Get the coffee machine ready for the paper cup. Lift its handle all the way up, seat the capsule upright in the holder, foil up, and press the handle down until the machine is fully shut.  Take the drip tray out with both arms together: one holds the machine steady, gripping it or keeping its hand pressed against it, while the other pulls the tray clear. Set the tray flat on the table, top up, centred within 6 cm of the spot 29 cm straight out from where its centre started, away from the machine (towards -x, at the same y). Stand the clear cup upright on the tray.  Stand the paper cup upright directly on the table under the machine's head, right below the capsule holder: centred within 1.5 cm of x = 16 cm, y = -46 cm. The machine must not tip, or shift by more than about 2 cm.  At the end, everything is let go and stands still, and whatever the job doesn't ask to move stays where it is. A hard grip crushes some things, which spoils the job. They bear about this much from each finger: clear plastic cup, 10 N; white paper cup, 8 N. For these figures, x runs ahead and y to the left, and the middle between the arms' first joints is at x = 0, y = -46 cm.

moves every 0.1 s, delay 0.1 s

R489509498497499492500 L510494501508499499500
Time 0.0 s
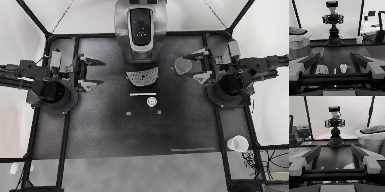C571 R539640330400493496496499600072 L461646325600504502502503400071

R477518496494498485500 L520488501517498499500
R470522494492498480500 L529483502522498498500
R468522493492499479500 L532479501521498498500
R470523492493499479500 L532480502521497498500
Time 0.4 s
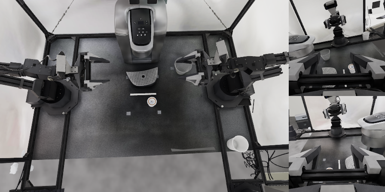C571 R531649329401515496496507600072 L468644327600505506504528404071

R471524492492500479500 L532481502521497498500
R473525493492502479500 L531484504521496498500
R474526494493503479500 L531486507521495499500
R476527493496503479500 L529489512520494499500
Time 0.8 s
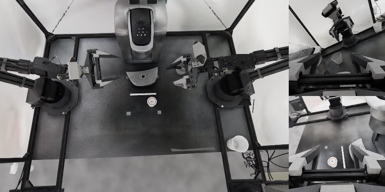C571 R522661328410542495502516599072 L479641330599505512507554416071

R477528493497504480500 L528491515520494500500
R479528490498504480500 L525492522520493500500
R481530488498504480500 L524493529520491500500
R487516490499502488500 L515492521513493499500
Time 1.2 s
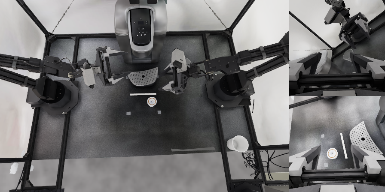C571 R516675325425566498513517598072 L487642336598506520509574433071

R488516488500502488500 L514493520513494499500
R488520486500503486500 L516496522515493500500
R490515487500502489500 L513496520512494500500
R491515487501503490500 L511498517512495500500
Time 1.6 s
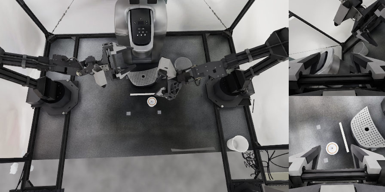C571 R514684322438578501519514597072 L492644343596506528510585448071

R491515489502504490500 L510501515513496500500
R492515488502504489500 L510503514513496500500
R494506491502502494500 L507498510508497499500
R495503492502502496500 L504492505504498497500
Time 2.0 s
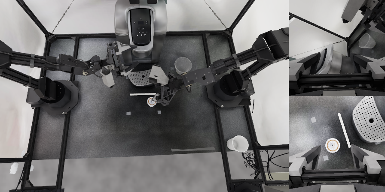C571 R512692319451587506526508596072 L494649347595506532508591460071

R495503493502502497500 L502489502501499497500
R495503493502502496500 L501489502501500497500
R495500493502501497500 L501490501
R495499493501501498500 L501490501
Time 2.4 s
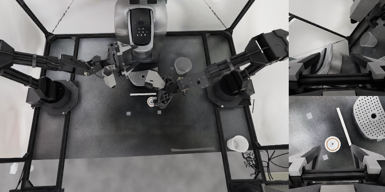C571 R512696318457590510528503596072 L495649348595505532508592462071

R495498494501501499500 L501489501499499497500
R496498494501502499500 L500489502499499497500
R495497494501502499500 L501489501499500497500
R496496494 L501490500
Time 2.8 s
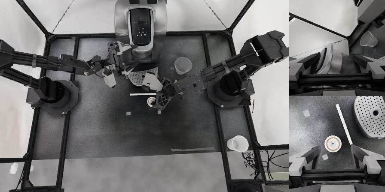C571 R512699317461592512531501595072 L495649348594505533508592461071

R495492495 L501489500500500497500
R496491497 L501490502
R496490496 L501490502
R496490496 L501489501
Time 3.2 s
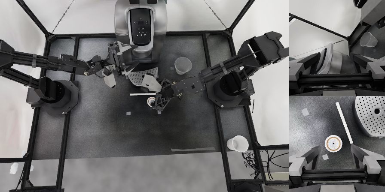C571 R512700317463592512531500595072 L495649348594505532508592461071

R496490496 L501489501
R496490496 L500489502500499497500
R496489496500499503500 L501489501500499497500
R496489496500499503500 L501489501
R497491498 L501489500
R498491498 L501489500500500497500
R498491498 L501489499
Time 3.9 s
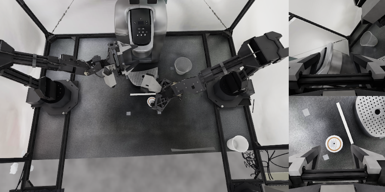C571 R511700316462592512531500595072 L495649348594505533508592461071

R497491498 L501489500500500497500
R497491498 L501489500500500497500
R497491498 L501489500499500497500
R497491498 L501489500499500497500
R497491498 L501489500499500497500
R498492498 L501489500500500497500
R498492498 L501489500499500497500
R498493498 L501489500499500497500
R499494499 L501489500499500497500
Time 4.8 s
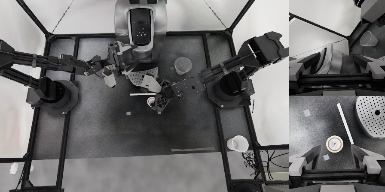C571 R511699316462592512530500595072 L495649348594505533508592461071

R499494499 L501489500500500497500
R499494499 L501489500500500497500
R499494500 L500490500
R499494499 L500490500
R499496500 L500491500
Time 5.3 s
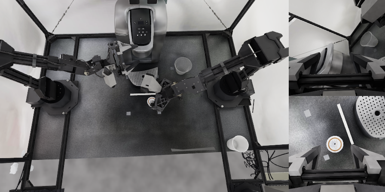C571 R511698316461591512531500595072 L495648348594505533509592461071

R499498500 L500491500
L500490500
L500490500
L500490500
L500491500
L500491500
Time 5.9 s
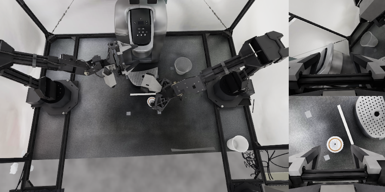C571 R511698316460591512531501595072 L495648348594505533509592461071

L500493500
L500493500
L500493500
L500493500
L500493500
L500493500
L500493500
L499494500
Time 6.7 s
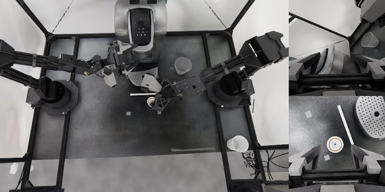C571 R511698316460591512531501595072 L495647348594504533510592461071

L499495500
L499497500
hold
hold
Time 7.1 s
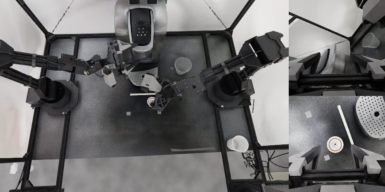C571 R511698316460591512531501595072 L495646348594503533510592462071

hold
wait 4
R501512500 L505500509
R501524500 L509501518
R503536500 L510493521
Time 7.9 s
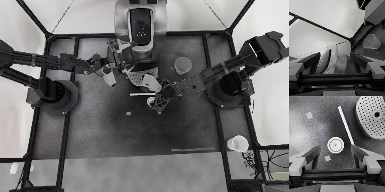C571 R510698315458590511531502595072 L496645350595501532512591461071

R505544500 L509487518
R507539501501499497500 L506475512495502499500
R506531501501499497500 L503468510489503497500
R506522501501499497500 L501472508491502497500
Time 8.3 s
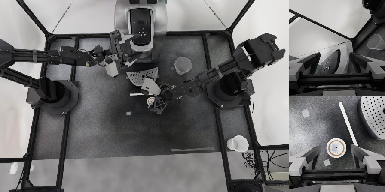C571 R509708315458590511531503595072 L498638355595503531512588454071

R507520501501500497500 L500472510491503496500
R507521501501500497500 L499470513489504494500
R507519501501499497460 L498469516489505494500
R507514501501499497460 L498470517490505495500
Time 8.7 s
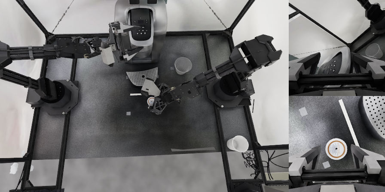C571 R509711315458590511531503595059 L498631358597502526514578439071

R507512502501500497460 L499472520490505495500
R507511502501500496460 L498472523490505495500
R507511502501500497460 L499474528488507495500
R507511502501500497460 L500478532486508496500
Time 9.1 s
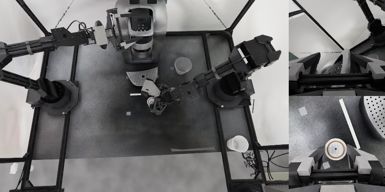C571 R509711315457590511531503595051 L497621365598499518515564425072

R507496502502500497490 L500484532487507498500
R506481502502500496490 L500489529489506498500
R504467502502500497490 L500492528489505499500
R500470500 L499494523492503499500
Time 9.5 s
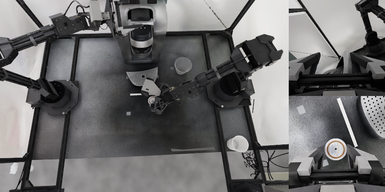C571 R510706316460591513531500595051 L497616373600497509509550414072

R495472504503503499490 L499496527491502499500
R489470508506506499490 L499497531488503498500
R488468510508507499490 L499497534487502498500
R485468513510509500490 L498500537486501499500
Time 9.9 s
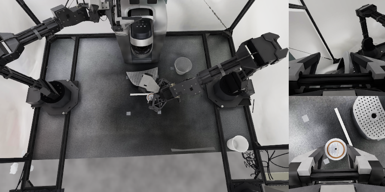C571 R507695318461590520537495593051 L497614379600495502504537407072

R483468515512511500490 L498502540484501499500
R485475515511511500490 L498504538486500499500
R487474515511512501490 L497507541486499499500
R487471515512513502490 L497511543484498500500
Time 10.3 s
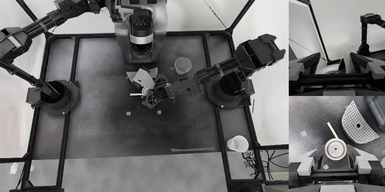C571 R502684322463586535550486586051 L497614389600493499501520402072

R489475513511511501490 L497511538486498500500
R491474513511512502490 L496512539489498500500
R493471515511515503490 L497513541490498500500
R495476512509512503490 L497512535492497500500
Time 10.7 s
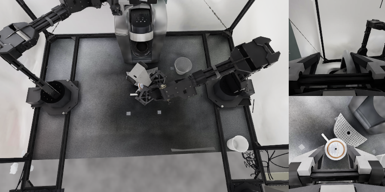C571 R498672327466579551563480575051 L497616399600492499499503400072

R496474511509513504490 L496510527496497501500
R497469512510515505490 L497507519
R498476510509512504490 L496505516
R501474509509514505490 L496494494507496500500
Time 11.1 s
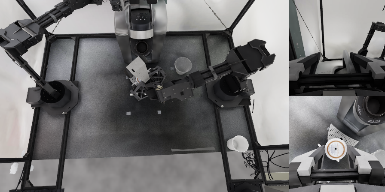C571 R497662330470572563576478562051 L497618403600492499498499400072

R502470510510516506490 L496482475514495500500
R506464509510520508490 L496463480511495500500
R507463509510520509490 L500448487505499499500
R510464507510521509490 L500458504500499499482
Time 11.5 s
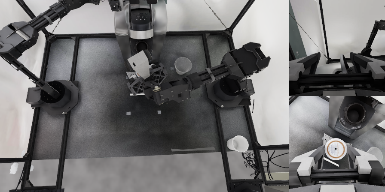C571 R498650333478563574589482542051 L496609399600494502503508400072

R512466505509520509490 L499471514499498499482
R509469515508517508490 L498489522498497499466
R505472525506513506490 L499502526496497500475
R501482523504508503490 L499505520497497500486
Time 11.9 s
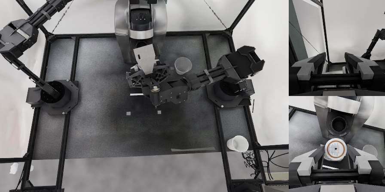C571 R501638336486556582597490524051 L496602403600493504504506400033

R498490532503505501490 L499506520497497500476
R495496538502502499490 L500506521497497499478
R495498532 L500505518497498499488
R499504529 L499518512497498499490
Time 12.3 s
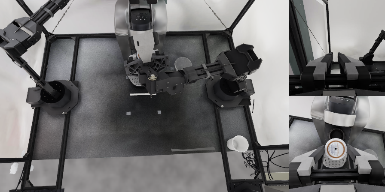C571 R499636346488555583598491520051 L496605409600493506506502400009

R501510523 L499526505498498499490
R502510516 L500527502
R504504511 L500527499
R504500507 L501525496
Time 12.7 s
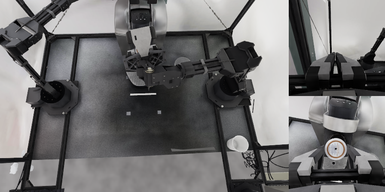C571 R498639351488555583597490520051 L495612410599492507507501400000

R504498505 L501524494
R504498505 L500519494
R504498505 L501515493
R504498505 L501512492
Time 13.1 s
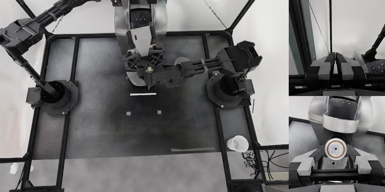C571 R498639351488555583597490521051 L495619410599493508508500400000

R504498505 L501509493
R504499505 L501509493
R503498504 L501508493
R503498504 L501509492
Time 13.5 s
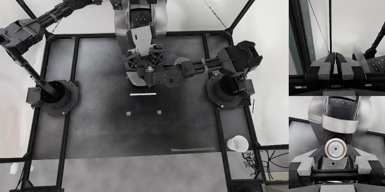C571 R498639351488555583597490520051 L495622409599493508508500400000

R502498504 L501506493
R502498504 L501503494
R503498504 L501501495
R503498504 L501501495
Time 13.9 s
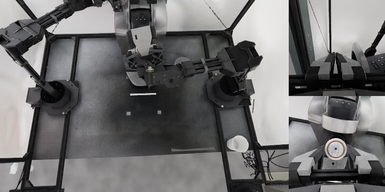C571 R498639351488555583597490520051 L495623409599493508508499400000

R502498504 L501501495
R502499504 L501501495
R503498504 L501501495
R503498504 L501499495
R502499504 L500499497
R502499504
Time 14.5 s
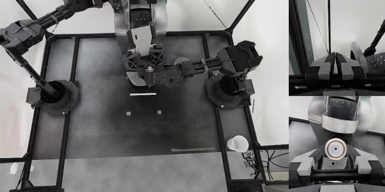C571 R498639351488555583597490520051 L496624408599493508507499400000

R503498504 L499498500
R503498504 L499498500
R502499504 L499498500
R502499504 L499498500
R502499504 L499498500
R502499504 L499498500
R502499504
R502499503
R502499502
hold
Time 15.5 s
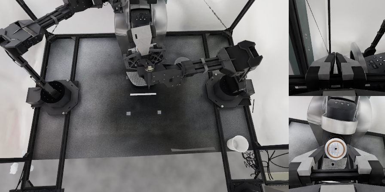C571 R499639352489554583598490520051 L495623407599493508508500400000

hold
hold
R501499505
R500500508
R500503510
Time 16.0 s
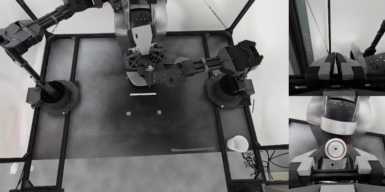C571 R499639353489554583598490519051 L495623407599493508508500400000

R501507509
R500510507
R500510506
R500511506
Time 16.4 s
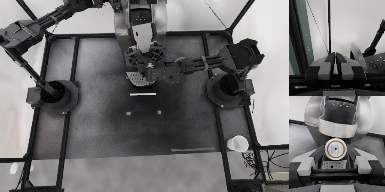C571 R499641356489554584598490519051 L495623407599493508508500400000

R500512507
R499515508
R500515509
R500516510
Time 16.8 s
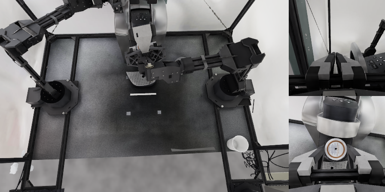C571 R499646359489554584598490519051 L495623407599493508508500400000

R501516510
R500511507500500500516
R501506504500501499516
R501503503500501499514
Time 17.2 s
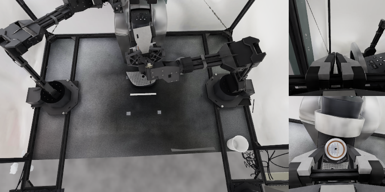C571 R499649361488554584598491520064 L495623407599493508508500400000

R500503502
R500504500
R499504499
R499503500
R500491485
R501478470
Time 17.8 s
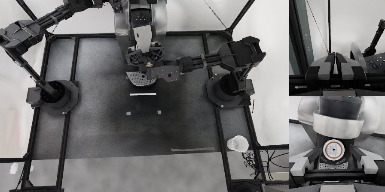C571 R499648361489554584598491519066 L495623407599493508508500400000

R508482460500496499500
R511493457500491499500
R513501464500491499500
R513503473500492500500
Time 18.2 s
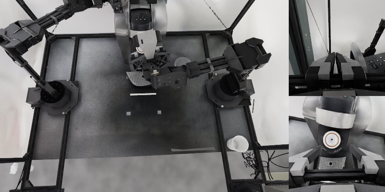C571 R504643349484553583597490524066 L495623407599493508508500400000

R512505479500493499500
R510506482499494499500
R507506484499495499500
R505506486500496499500
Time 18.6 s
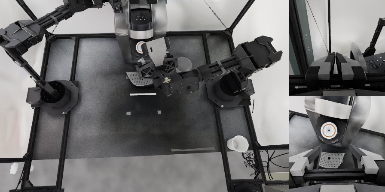C571 R508644344479554582595491530066 L495623407599493508508500400000

R504506488500497499500
R504506488500497499500
R504504489500497499500
R504505489500496499500
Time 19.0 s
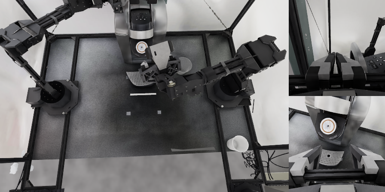C571 R510645341477553581594491533066 L495623407599493508508500400000

R502504490500497499500
R500504492
R500504494
R500504495
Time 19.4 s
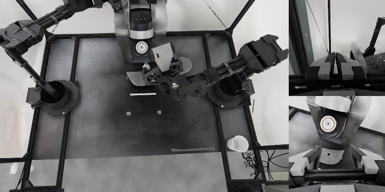C571 R511645340475553581593491535066 L495623407599493508508500400000

R499504495
R499504495
R499504496
R499504495
R499504495
R499504496
R499504495
R499504495
R499504496
R499504495
R505499506496496497489 L500496486
R511495517493493496489 L500493471
R515492526491491495493 L501491459
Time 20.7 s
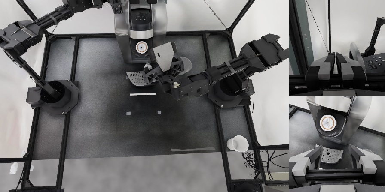C571 R513644341473557578592490539057 L495622404599493509509500400000

R517491529491491496486 L501493456
R519491527491489496487 L501495456
R519491524491489497492 L504496452
R519491523493488499485 L506502450499503504500
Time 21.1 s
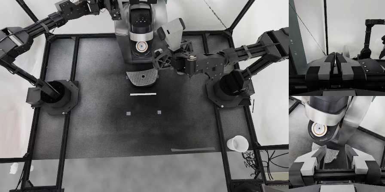C571 R520638352466565568586492551043 L494618391599492510510501401000

R519491522494487500486 L506508450499503506500
R518492520495487500492 L505512452499502507500
R513493521497487501490 L505521454498502508500
R508496521498487501491 L505527457498502509500
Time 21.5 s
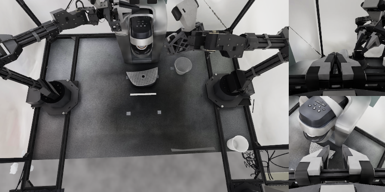C571 R528632361455568558578497563026 L496618376600497509509502400000

R505498522499487502495 L504531459498502510500
R499500524499487502500 L503536464499501510500
R493502526499487501500 L503540467499501510500
R489504527499488501500 L504543471498500510500
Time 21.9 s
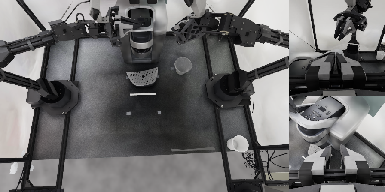C571 R530629370444566551567499574022 L497626363599506508508501400000

R485506531499488501500 L503543479498500509500
R481507535499487501500 L503541485499501508500
R480509535499488500500 L502538491499500506500
R479516532498491501500 L503538494499500505500
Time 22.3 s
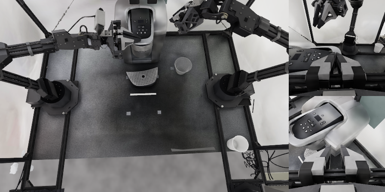C571 R528630382438565544556497583022 L497636356599512508508502400000

R479524529498493502500 L503540495498500506500
R480525523498495502500 L503536496497500505500
R485520513497497501500 L503529499498500504500
R489513505497498500500 L503524501498500504500
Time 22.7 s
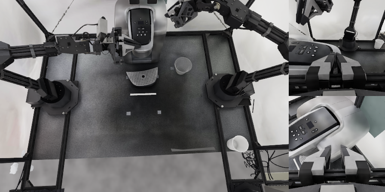C571 R524634390434563541551498586022 L497642355599513508508502400000

R491511501497498499500 L503521501498501504500
R491510501497498499500 L503521501498501504500
R491510502 L503507497499500505500
R492509502 L504492495499500505500
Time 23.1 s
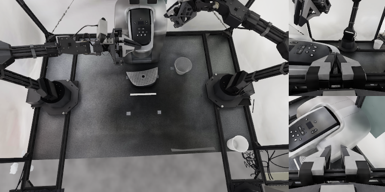C571 R524635390433563540550499586022 L497642354599513507507500400000

R492509502 L504481492500500505500
R492509501 L508488480504502504500
R492509501 L510505471508502505500
R492509501 L513518463508503507500
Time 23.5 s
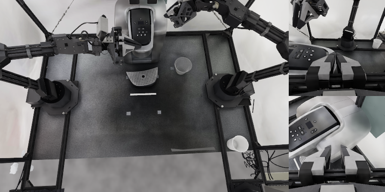C571 R524635390433563539550499586022 L498639349598518508507504400000

R492509501 L510516475503502505500
R492509501 L507523477502502507500
R493505501 L505529476503503509500
R495502501 L504535468504504511500
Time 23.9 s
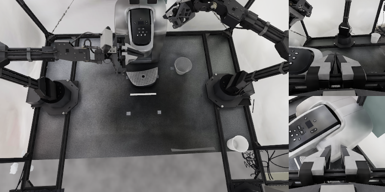C571 R522637390434565538550500587022 L500642340597523507504510401000

R497499501 L503532472504504510500
R498498500 L503536475505504512500
R498498501 L504541476507504514500
R498498501 L503538480507504513500
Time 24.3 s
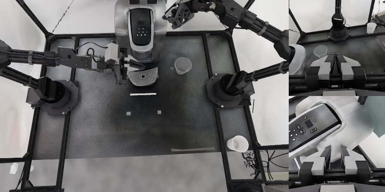C571 R522637390434565538550500587022 L501650330594534504498516401000

R498498501 L506538485511504515500
R498498501 L510540492515504516500
R498498501 L512540493516504518500
R498498501 L512538493515504518500
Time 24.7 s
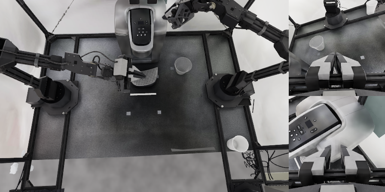C571 R522637390434565538550500587022 L503662327586550506489530405000

R498498501 L510537492515505518500
R498498501 L509537492516506517500
R498498501 L507535493516506517500
R498498501 L506534494517507517500
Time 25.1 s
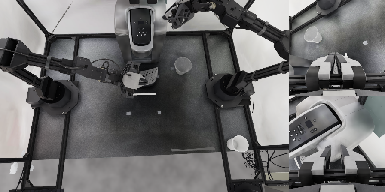C571 R522637390434565537550500587022 L505674324574566511475543413000

R498497501 L506530497517507517500
R499497501 L506528499516507516500
L505527501516507516514
L504525502516508516507
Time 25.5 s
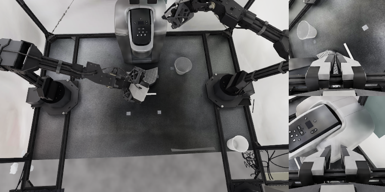C571 R522637390434565537549500587022 L505683324560578519458551425002

L504522505516508517507
L504521506516508517500
L504518509516507517508
L504516510516507517506
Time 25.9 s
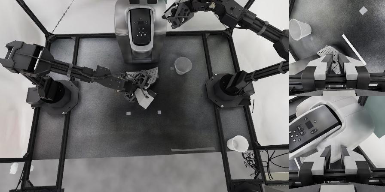C571 R522637390434565538550500587022 L506689326545585528439552440011

L504514512515508517510
L504512513515508517507
L503512514514508518510
L501511514514507518507
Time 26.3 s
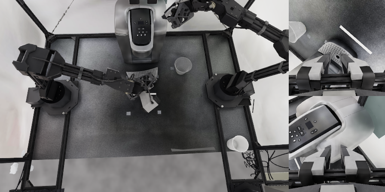C571 R522637390434565538550500587022 L506693330529588538423545455023

L500510514513507519510
L499509514513507519507
L498509513511508520510
L498508512511508520507
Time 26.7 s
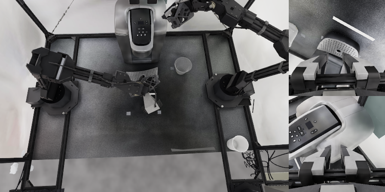C571 R522637390434565538550500587022 L504696333512587547410529469035

L496508512510507520510
L496507513509507520507
L495510521507505518509
L494512527506504515506
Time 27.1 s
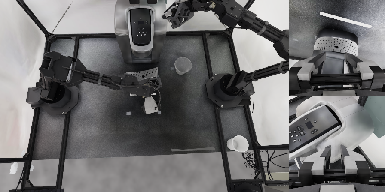C571 R522637390434565538550500587022 L502698336496584553402508480046

L496510525505501509500
L497509526503500505500
L499508523502500502500
L499510523
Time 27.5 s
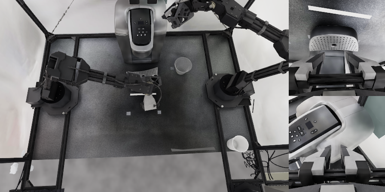C571 R522637390434565538550500587022 L501700342491583555402501482049

L497511522503499502500
L496510519503500503500
L496510517502500503500
L496509516502500503500
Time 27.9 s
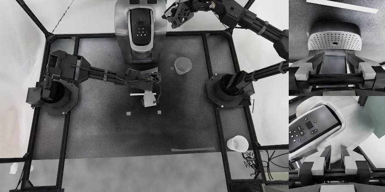C571 R522637390434565538550500587022 L501702346490583555402501482049

L496509515502500502500
L496509515502499502500
L496509514502499502500
L496508511502500503500
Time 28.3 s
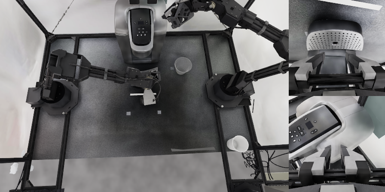C571 R522637390434565538550500587022 L500703349490583555402500482049

L496506510502500503500
L497505508
L497505508
L497505508
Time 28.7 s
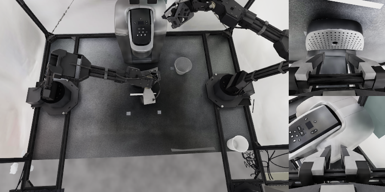C571 R522637390434565538550500587022 L500704350490583555402500482049

L497505508
L497505508
L497505508
L497505508
L497505508
L497504505
L497503504
L498503504
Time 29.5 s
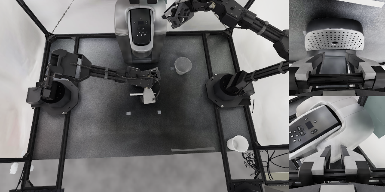C571 R522637390434565538550500587022 L500704350489582556402499482049

L498504504
L498503504
L498503504
L498503504
L498503504
L498503504
L499502503
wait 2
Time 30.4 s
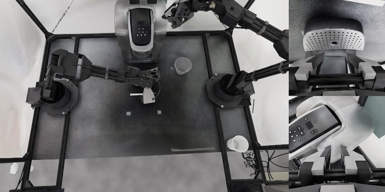C571 R522637390434565538550500587022 L499705351488582557402498482049

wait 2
R499507500 L499502513499500499500
R499514501 L497506525497500499500
R499520501 L497507535496500499500
R500525501 L497505537495500499500
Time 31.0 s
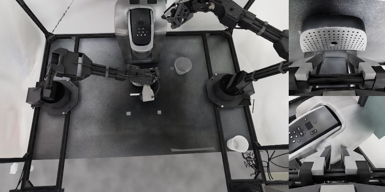C571 R521639391433564538550500587022 L498708358488583555402497482049

R500525501 L498506530496500498500
R500526501 L500507522497501498500
R500519500 L501511511
R500517500 L501515503
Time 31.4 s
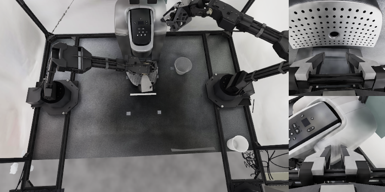C571 R521642391432562539550500587022 L497711368489585552402498482049

R500517500498500497500 L501519500
R500517500498500497500 L501520499
R500517500498500497500 L501514494
R500518500498500497500 L502507488
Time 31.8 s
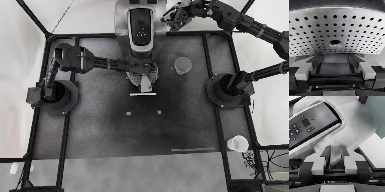C571 R521642391431561539550500587022 L497716369490585552401499483049

R500517500498500497500 L504507474492504500500
R500517499498500497500 L507508463486509500500
R500518499497500496500 L508507450485512500500
R501518500497500496500 L508504444487511499500
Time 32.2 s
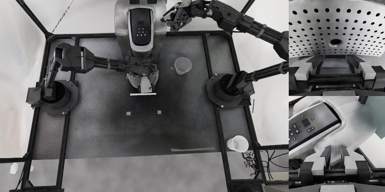C571 R521642391431561539550500587021 L498719363492590543401497488049

R500517500498500496500 L508500450490510498500
R500517500498500496500 L507497450492509498500
R500518500497500496500 L504496450494507499500
R500517499497500496500 L503496452495506499500
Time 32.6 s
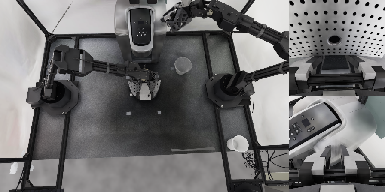C571 R521642391431561540550500587021 L500719349496593536400497496049

R500518500497500496500 L501496448497507499500
R500518500497500496500 L500496447498506499500
R500518500497500496500 L500496451499505499500
R500518500497501496500 L498496449499504499500
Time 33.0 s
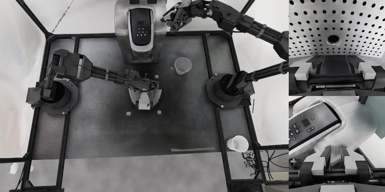C571 R521642391431561540550500587021 L501719335498594534400497503049

R500518500497501496500 L497496450
R500518499497500496500 L497496454
R500518500497500496500 L498496453
R500518500497500496500 L498496451498500499500
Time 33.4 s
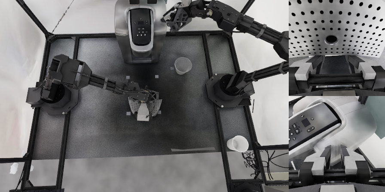C571 R521642391431561540550499587021 L500719322499594535400497504049

R500518500497500497500 L499497453
R500518500497500497500 L498498452499499499500
R500517500497500496500 L497499451499498499500
R500517500497500496500 L497498455
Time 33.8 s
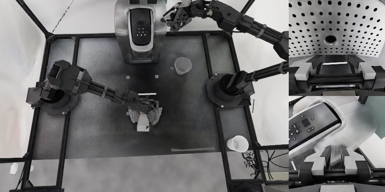C571 R521642391431561540550500587021 L500719309498594535400498500049

R500518500497500496500 L497498459499499499500
R500518500497500496500 L498498462499498499500
R500518500497500496500 L499497465499497499500
R500518500497500496500 L499497465498498499500
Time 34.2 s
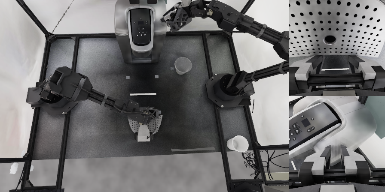C571 R521642391431561540550500587021 L499719299497594535400498497049

R501497497497500495500 L498475482
R502477494496499494500 L498453499
R505479481495496492500 L492445507
R508487469495494492500 L487444509498500497500
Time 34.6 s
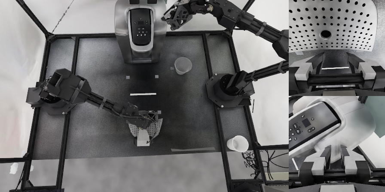C571 R522638390435567537549499587021 L497710297495594535400496496049

R509497460494492490500 L482452509
R507497469496494493500 L485467505
R507501471497495493500 L482470504
R509505471497496492500 L476469505
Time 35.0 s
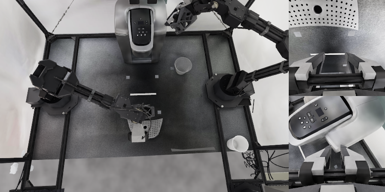C571 R525638380441575529543499591021 L491699300496594535400497496049

R511509466496496491500 L471465505498502499500
R508507473497497493500 L478472501498502499500
R509517478498501493504 L475477499498503499507
R511529480499505491500 L468479498498505499507
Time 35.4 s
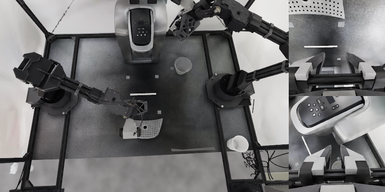C571 R528640372446580525540498592022 L483691303496594534400497496052

R512536478500507490500 L463476497497506499500
R509527483501504492500 L473482495497505499500
R510529485502505492506 L472484495497505500508
R512534487503508492506 L466486495498506500508
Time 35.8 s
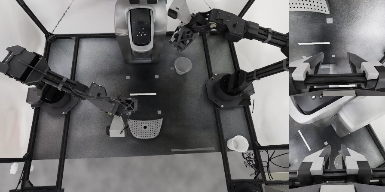C571 R531650366456585530547494588027 L473685303498595532400498500059

R513541484503509490500 L460483495497507500505
R510532486502506492500 L469487494498507500500
R511533489502506492505 L468488495498506500508
R512538490503507491505 L464488496498506500508
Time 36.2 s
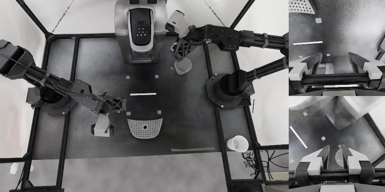C571 R534660362465587535555488583032 L461680302500595531400498506066

R513543487503508490500 L459486496498507500505
R511534489503505491500 L469489495498506501500
R513535492502504492500 L483495495499504501500
R516539494502504493500 L493500496
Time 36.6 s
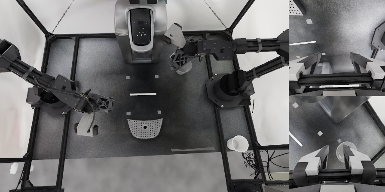C571 R537671359475588540560482578034 L451675302503596529401499511070

R517542494502504494500 L497501496
R513533495502502495500 L498501496
R512529497501500496500 L498501496
R513527499501500497500 L498501495
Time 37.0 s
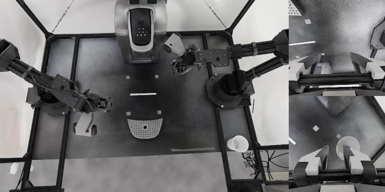C571 R541682357480589542562479575034 L451676302502596529401499512070

R512525500 L498501495
R512521501 L498501496
R510518500 L498501496
R510516501501500497500 L498501495
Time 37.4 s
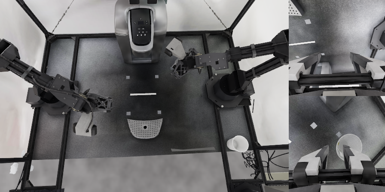C571 R543688357480589542562479575034 L451676302502596529401499512070

R509515501 L498501495
R509514501 L498501496
R509514500 L498501495
R510514501501501497500 L498501495
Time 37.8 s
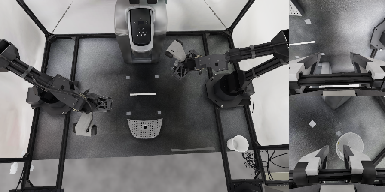C571 R544691358480589542562478576034 L451676302502596529401499512070

R509511501 L499501495
R508509500 L498501495
R507507500 L498501495
R507506501 L499501496
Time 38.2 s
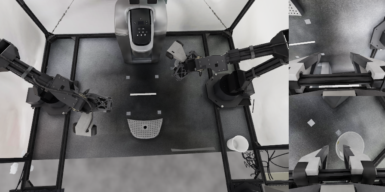C571 R545692358480589542562478575034 L451676302502596529401499512070

R506506501 L498501495
R506506501 L498501495
R506506500 L498501495
R506506500 L499501496
R506506500 L499501496
R506506501 L499501496
R506505501 L499501496
R506505501 L499501496
R506505500 L499501497
R506505500 L499501497
R506505500 L499501497
R506505501 L499500498
R506505501 L499501498
R505504500 L500501498
R505504500 L500501498
R505504500
R504503500 L500501498
R505503500 L500501498
R504503500
R504504500
R504503500
R505503500
R505503500
R504503500
R504504500
R504503500
R506514503
R508524505
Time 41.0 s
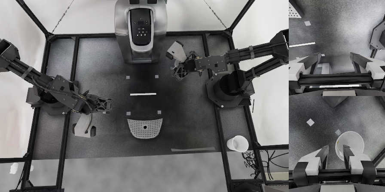C571 R545694358481589542562477575034 L450676301502596529401498513070

R508530507
R509531508
R508526506500500499494
R508520504500500498494
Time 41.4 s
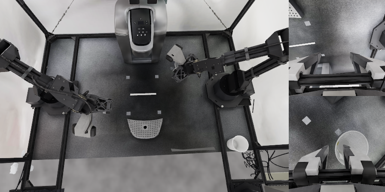C571 R546703360480589542562478575033 L450676301502596529401498513070

R508516503500500498492
R508514503501501498495
R507510502501501498481
R506506502500500498483
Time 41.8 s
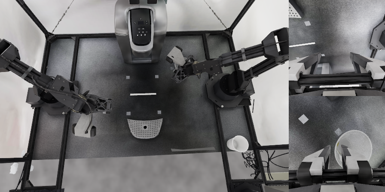C571 R547706361481588543562477575017 L450676301502596529401498513070

R505504501500500498491
R506504501
R506504500
R506504500
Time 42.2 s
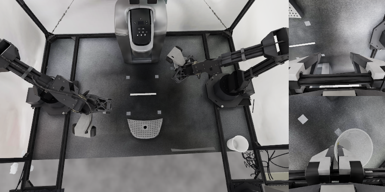C571 R547706361480588542562478575008 L450676301502596529401498513070

R507491496
R508478492
R505469483500496499500
R498467474500491500500
R494473466500487500500
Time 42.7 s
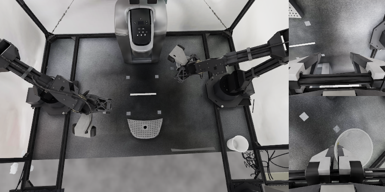C571 R549698356480589541559477577008 L450676301502596529401498513070

R491479462501484500500
R491484466501485500500
R490487466500485500500
R488487465500484500500
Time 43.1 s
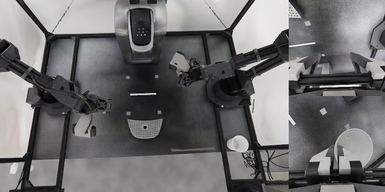C571 R546693344474589538545477586008 L450676301502596529401498513070

R488488467500485500500
R485490466500486501500
R482491465500486501500
R481494464501485500500
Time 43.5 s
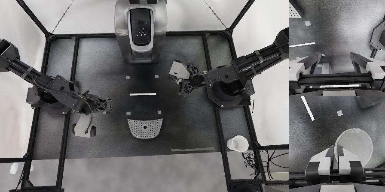C571 R541689333467589532529477593008 L450676301502596529401498513070

R479495463501485499500
R477496463501485499500
R475496463500485500500
R483498475500490500500
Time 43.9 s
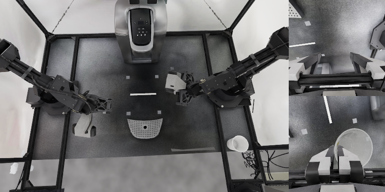C571 R534688320462589526512477596008 L450676301502596529401498513070

R483497474500490500500
R480497470500488500500
R477496463500486501500
R484497473500490501500
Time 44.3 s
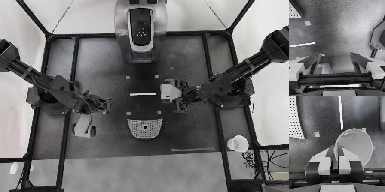C571 R528687311459589521500477597008 L450676301502596529401498513070

R484497473500490500500
R481496470500488500500
R477495463500486501500
R484496472500489501500
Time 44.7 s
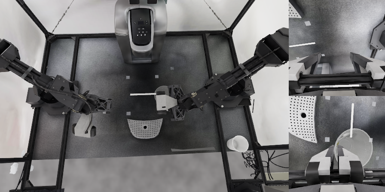C571 R522687301457589516487476596008 L450676301502596529401498513070

R484496472500489501500
R480495470500488501500
R477494464499486501500
R484495472499490501500
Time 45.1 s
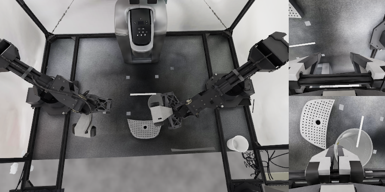C571 R515686291455589510473476593008 L450676301502596529401498513070

R484495472499491501500
R482496469500489501500
R480496466499488501500
R486495473499491501500
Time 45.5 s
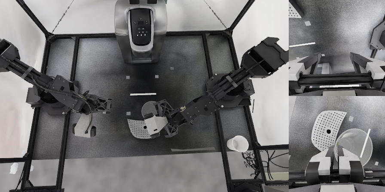C571 R509687282454589504462476589008 L450676301502596529401498513070

R489500479499495501500
R491503482499497501500
R493505483499497501500
R495504485499497501500
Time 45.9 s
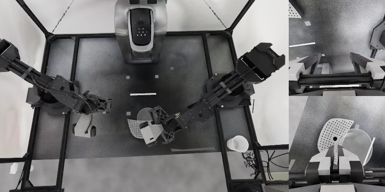C571 R506689276455589502458476588008 L450676301502596529401498513070

R496502487
R496500489
R496499490
R497498490499498502500
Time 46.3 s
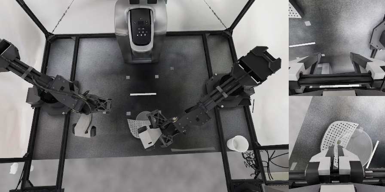C571 R505692273455589502457476587008 L450676301502596529401498513070

R496498490
R497497491
R498495492
R499493495
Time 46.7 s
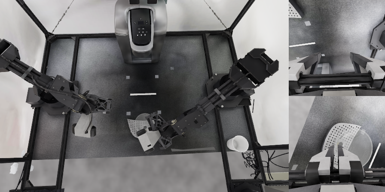C571 R504694272455589501456476586008 L450676301502596529401498513070

R500493495
R500493496
R500493496
R500493496
R500493496
R500493497
R500494498
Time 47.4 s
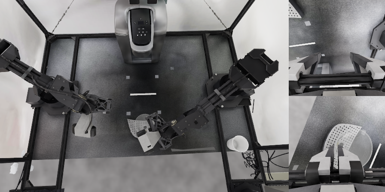C571 R504693271454589501456476586008 L450676301502596529401498513070

R500494498
R500494498
R500494498
R500494498
R500494498
R500494498
R500494498
R500494498
R500494498
R500494498
R500494498
R500498498
R500502497
R500506496
R501509496
R502511497
R503511498
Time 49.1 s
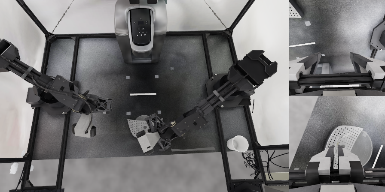C571 R503696270453588500456477587008 L450676301502596529401498513070

R504508499500499499523
R503503500500499499523
R503501500500500500514
R503501501
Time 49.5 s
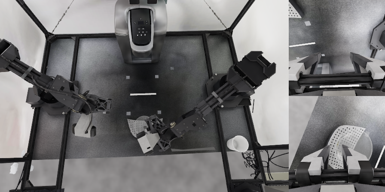C571 R503698269453588500456477587029 L450676301502596529401498513070

R503501501
R504501501
R503500500
R505482496
R507463492
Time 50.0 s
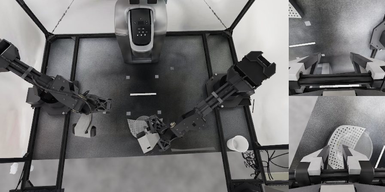C571 R503698270454589501456476587029 L450676301502596529401498513070

R517457488495497500514
R525458486489494501514
R533469491484493502529
R539479496482492502522
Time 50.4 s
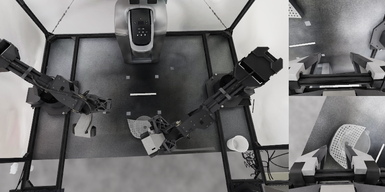C571 R510687266455589491452485586051 L450676301502596529401498513070

R532488507485493506520
R523494517490494510510
R510500529497494515505
R503504535503493517500
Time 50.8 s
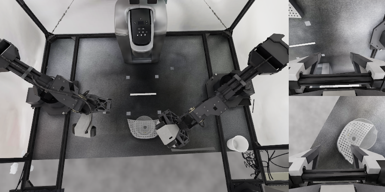C571 R519685270448582475445491583071 L450676301502596529401498513070

R504507533505490518500
R508509530506488518500
R515511522506485516500
R519511515505483515500
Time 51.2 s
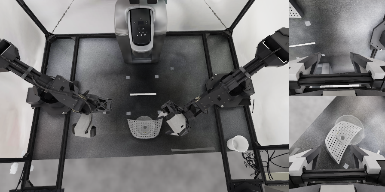C571 R520688280436571471438473573071 L450676301502596529401498513070

R524512507504481512500
R526513502503480510500
R528513496502479508500
R529513492501478506500
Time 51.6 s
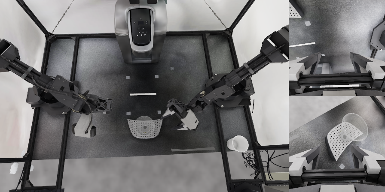C571 R528692280435563458427461556071 L450676301502596529401498513070

R530512488500478504500
R531513485500477503500
R533514485500477502500
R535515486500478500500
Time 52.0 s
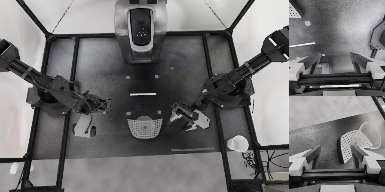C571 R538695275445559440416457534071 L450676301502596529401498513070

R538517487500478498500
R541518488500478496500
R544518491500478494500
R546518494500479493500
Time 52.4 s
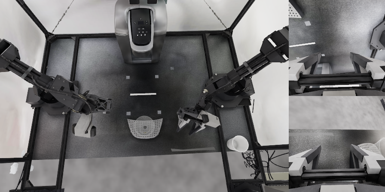C571 R551698270465559427410457509071 L450676301502596529401498513070

R533514498500486494500
R534511498499487493500
R539509498498486492500
R532508499498489492500
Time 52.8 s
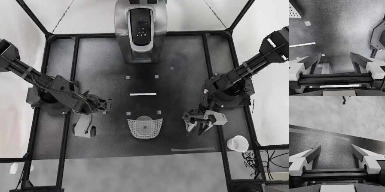C571 R562701268483559421408461491071 L450676301502596529401498513070

R534503500497489491500
R538499500496488489500
R533499501496490491500
R535495502496491490500
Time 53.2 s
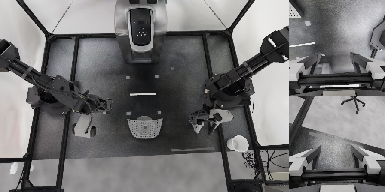C571 R574699268502556417408469477071 L450676301502596529401498513070

R538492503496490488500
R534492502496491489500
R535491504497491488500
R539489506497490486500
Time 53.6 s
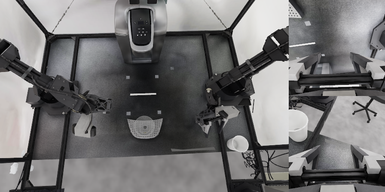C571 R584696268517553417408478468071 L450676301502596529401498513070

R535490507498491487500
R532492508499491488500
R530495508500492488500
R528496508500493489500
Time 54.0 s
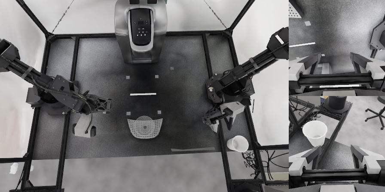C571 R595692271534548419411488456071 L450676301502596529401498513070

R524497507500495491500
R518503504501496493500
R514508501501496494500
R512510500501497494500
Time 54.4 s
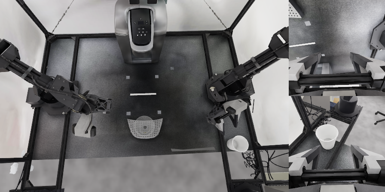C571 R600691272541547422413494451071 L450676301502596529401498513070

R512510500500497495500
R512509500500497495500
R511509499500497496500
R511509499500497496500
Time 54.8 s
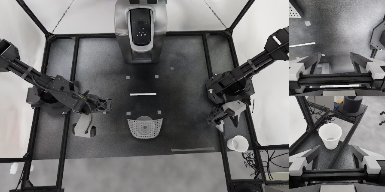C571 R602694272546546424415496447071 L450676301502596529401498513070

R509507499500498496500
R507505500501500496500
R506503500501500497500
R505503500
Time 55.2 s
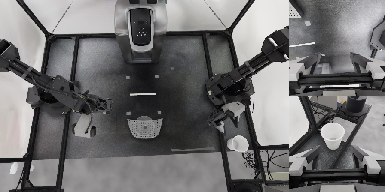C571 R603695272548546425417497445071 L450676301502596529401498513070

R505503500
R504503500
R504502500
R504502501
R504502501
R504502500
R504502500
R504502500
R504502500
R504502500
R504502500
R508516495
R512529491
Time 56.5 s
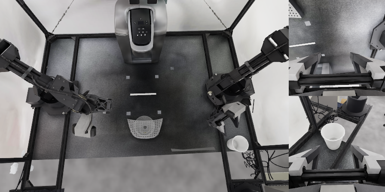C571 R604696271548545425416498445071 L450676301502596529401498513070

R512530491
R513531489
R513534487
R511525491
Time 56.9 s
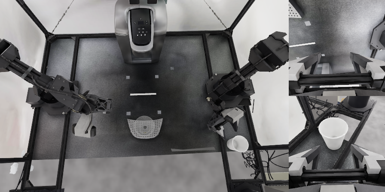C571 R608707267548545425417498445071 L450676301502596529401498513070

R510515492
R510508490
R513506487
R514506487
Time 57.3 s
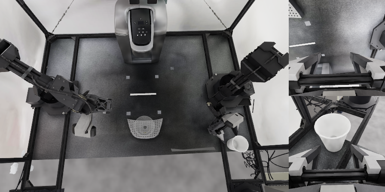C571 R611711263548545425416500446071 L450676301502596529401498513070

R512506487
R510505486
R506503490499500500495
R503501495499500501495
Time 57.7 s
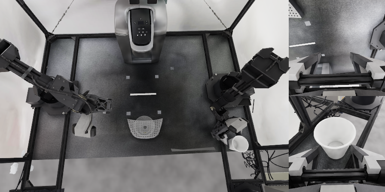C571 R615713259549545425416500445070 L450676301502596529401498513070

R501500499499500501495
R501499500500500500495
R501499501500500500495
R501500501500499500495
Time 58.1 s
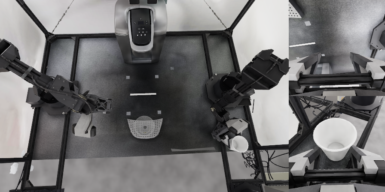C571 R614713258548545425416500446065 L450676301502596529401498513070

R501500501500499501495
R501500501500500500495
R499485501500505500508
R497471501500510500500
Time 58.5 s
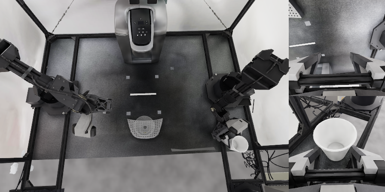C571 R614712258547545424415500448064 L450676301502596529401498513070

R489466503499514501500
R481470506499515501500
R469481508500515501500
R460489509500515501500
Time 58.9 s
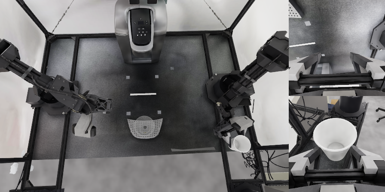C571 R608702258534545417407500462064 L450676301502596529401498513070

R458494510500515500500
R469496507500511500500
R468495507500511501500
R464494508500512501500
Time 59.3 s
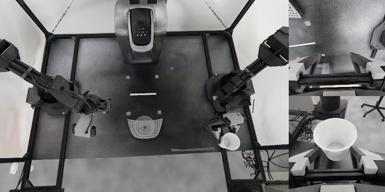C571 R597701261521546414403500476064 L450676301502596529401498513070

R458493510499515501500
R456494513499517501500
R457495516499518501500
R464495514500515501500
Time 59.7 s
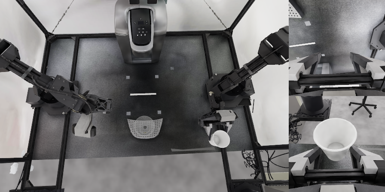C571 R583699265505545411400500495064 L450676301502596529401498513070

R466496518500517501500
R466496522499520501500
R475497518499516500500
R477500520500517500500
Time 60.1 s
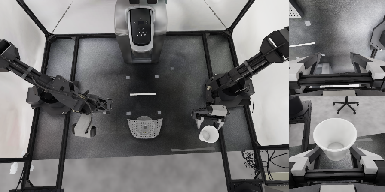C571 R571698270486545412401500515064 L450676301502596529401498513070

R475501524500519500500
R469500530500523500500
R467500532500524500500
R468500532500524501500
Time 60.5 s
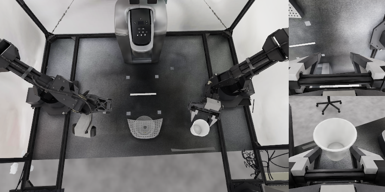C571 R562698278466545417408500538064 L450676301502596529401498513070

R468501532500524501500
R469501533500524500500
R470501533500524499500
R471501535500525500500
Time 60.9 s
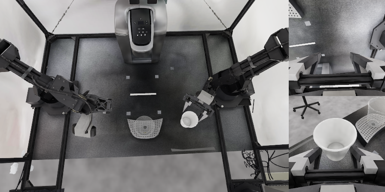C571 R550698288444545430422500562064 L450676301502596529401498513070

R472502537500525500500
R474502539500525500500
R476503540500525500500
R485503528500517500500
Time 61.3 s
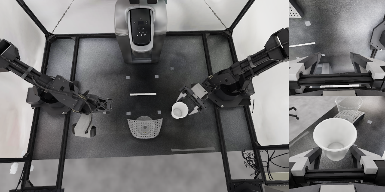C571 R540698300426544449443499582064 L450676301502596529401498513070

R487504529500516499500
R486505535500519499500
R490504528500515499500
R490505530500516499500
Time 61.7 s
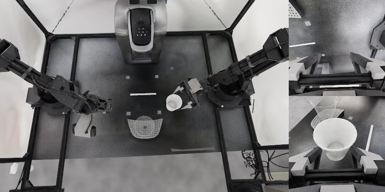C571 R535699310418545464460500592064 L450676301502596529401498513070

R488505535500518500500
R490504530500515500500
R490503532500516500500
R488502536501518500500
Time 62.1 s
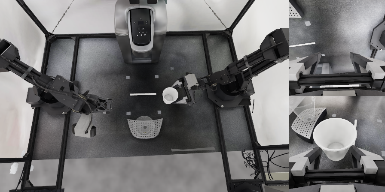C571 R532701319414546480477500597064 L450676301502596529401498513070

R489501531500515501500
R488501533500516501500
R486502537500518501500
R487500531501515501500
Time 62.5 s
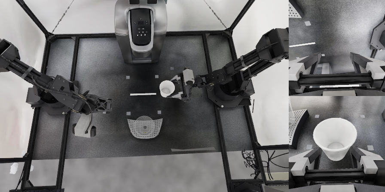C571 R528703331412547497497500600064 L450676301502596529401498513070

R485501532501515502500
R481501535501517502500
R483501531500515502500
R481502532500516501500
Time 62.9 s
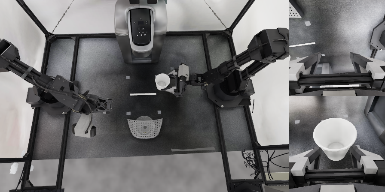C571 R523705341413547514515500599064 L450676301502596529401498513071

R478503534501517501500
R479503531501515501500
R478503531501516502500
R475502532501516502500
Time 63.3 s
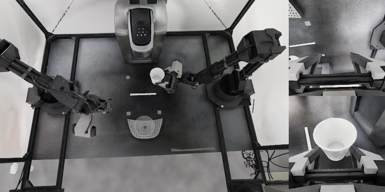C571 R516707350417547530533499594064 L450676301502596529401498513070

R475502531501515501500
R483499521501510501500
R486499517501508501500
R486499515501507501500
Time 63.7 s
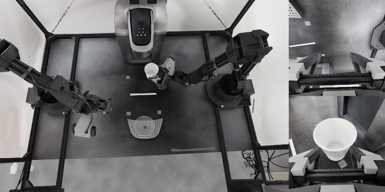C571 R510709358422547542547499588064 L450676301502596529401498513071

R485499515501507501500
R486498514501506502500
R488497513501505502500
R490496511501504502500
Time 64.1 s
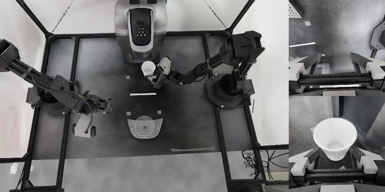C571 R506711361425547547553499585064 L450676301502596529401498513070

R491495511501504501500
R491495510502504502500
R491496509501503501500
R492495508501503502500
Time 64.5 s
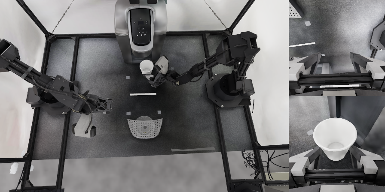C571 R504712363428547551557499582064 L450676301502596529401498513070

R493494507
R496494505
R496493504
R497493504
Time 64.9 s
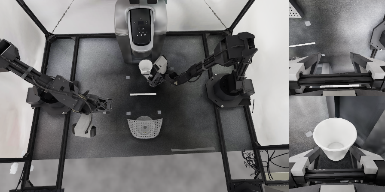C571 R503712364429547552558500581064 L450676301502596529401498513071

R496493504
R497492504
R497492504
R497492504
R497492504
R497492504
R497492504
R497492502
R498494501
R498494501
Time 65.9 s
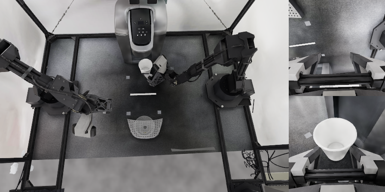C571 R503711365429547552558499581064 L450676301502596529401498513071

R498495500
R498495500
R498495500
R498495500
R498495500
R498496500
R499497501
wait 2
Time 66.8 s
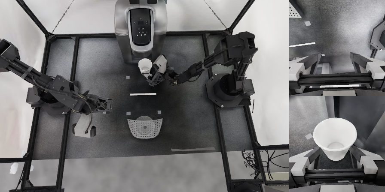C571 R502710365428546552558499581064 L450676301502596529401498513071

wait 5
R495502504
R489504508
R489508509
R493515507
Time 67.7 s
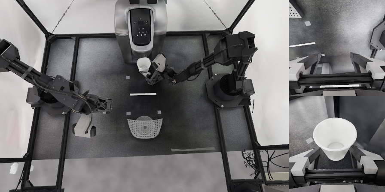C571 R499709367427544553559500581064 L450676301502596529401498513071

R497517503
R499518500
R501514500500500498514
R501510500500500498508
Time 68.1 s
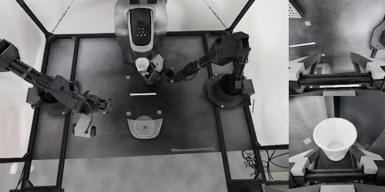C571 R498713368427545552558499581066 L450676301502596529401498513071

R501507500499500499505
R501508499
R501508499
R502507499
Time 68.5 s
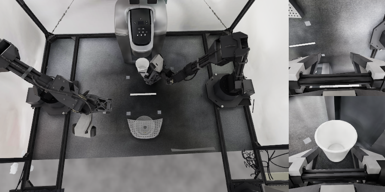C571 R498713368427544552558499582071 L450676301502596529401498513071

R510506493
R518505487
R524503481
R525499477
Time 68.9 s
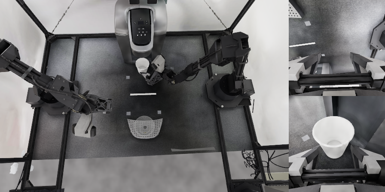C571 R502713366428545553559499581071 L450676301502596529401498513071

R531489472
R538481470
R541474467
R543474467
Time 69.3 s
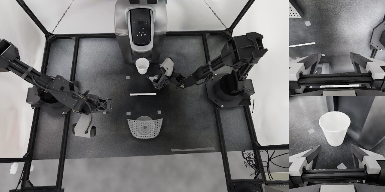C571 R513705357427544552558500581071 L450676301502596529401498513071

R530486478
R517498489
R509507498
R506508499
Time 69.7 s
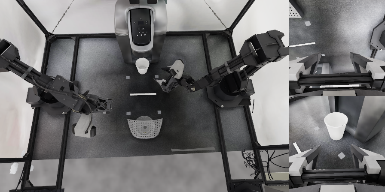C571 R519700352427544552559501581071 L450676301502596529401498513071

R505508499501500497500
R505508499501500497500
R504508499
R504508498
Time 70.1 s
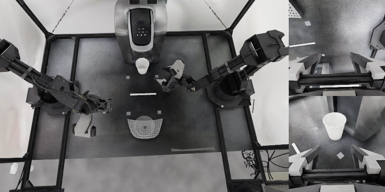C571 R520700353428544553559500581071 L450676301502596529401498513071

R504508498
R504509498500499497500
R504508498500499497500
R504508498500499497500
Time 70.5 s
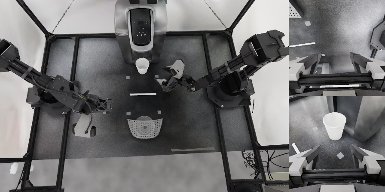C571 R520700353428544553559500581071 L450676301502596529401498513071

R504509498500499497500
R504509497500499497500
R504508498
R504508498
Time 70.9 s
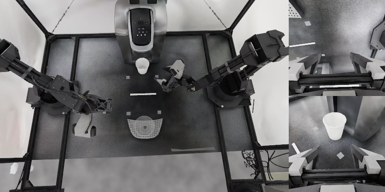C571 R520700353428544553559500581071 L450676301502596529401498513071

R504508498
R504508498
R504508498500499497500
R504508498500499497500
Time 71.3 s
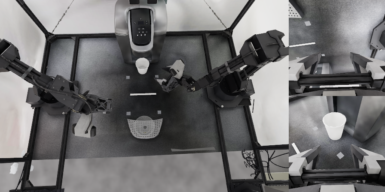C571 R520700353428544553559500581071 L450676301502596529401498513071

R504508498
R504508498
R504508498
done
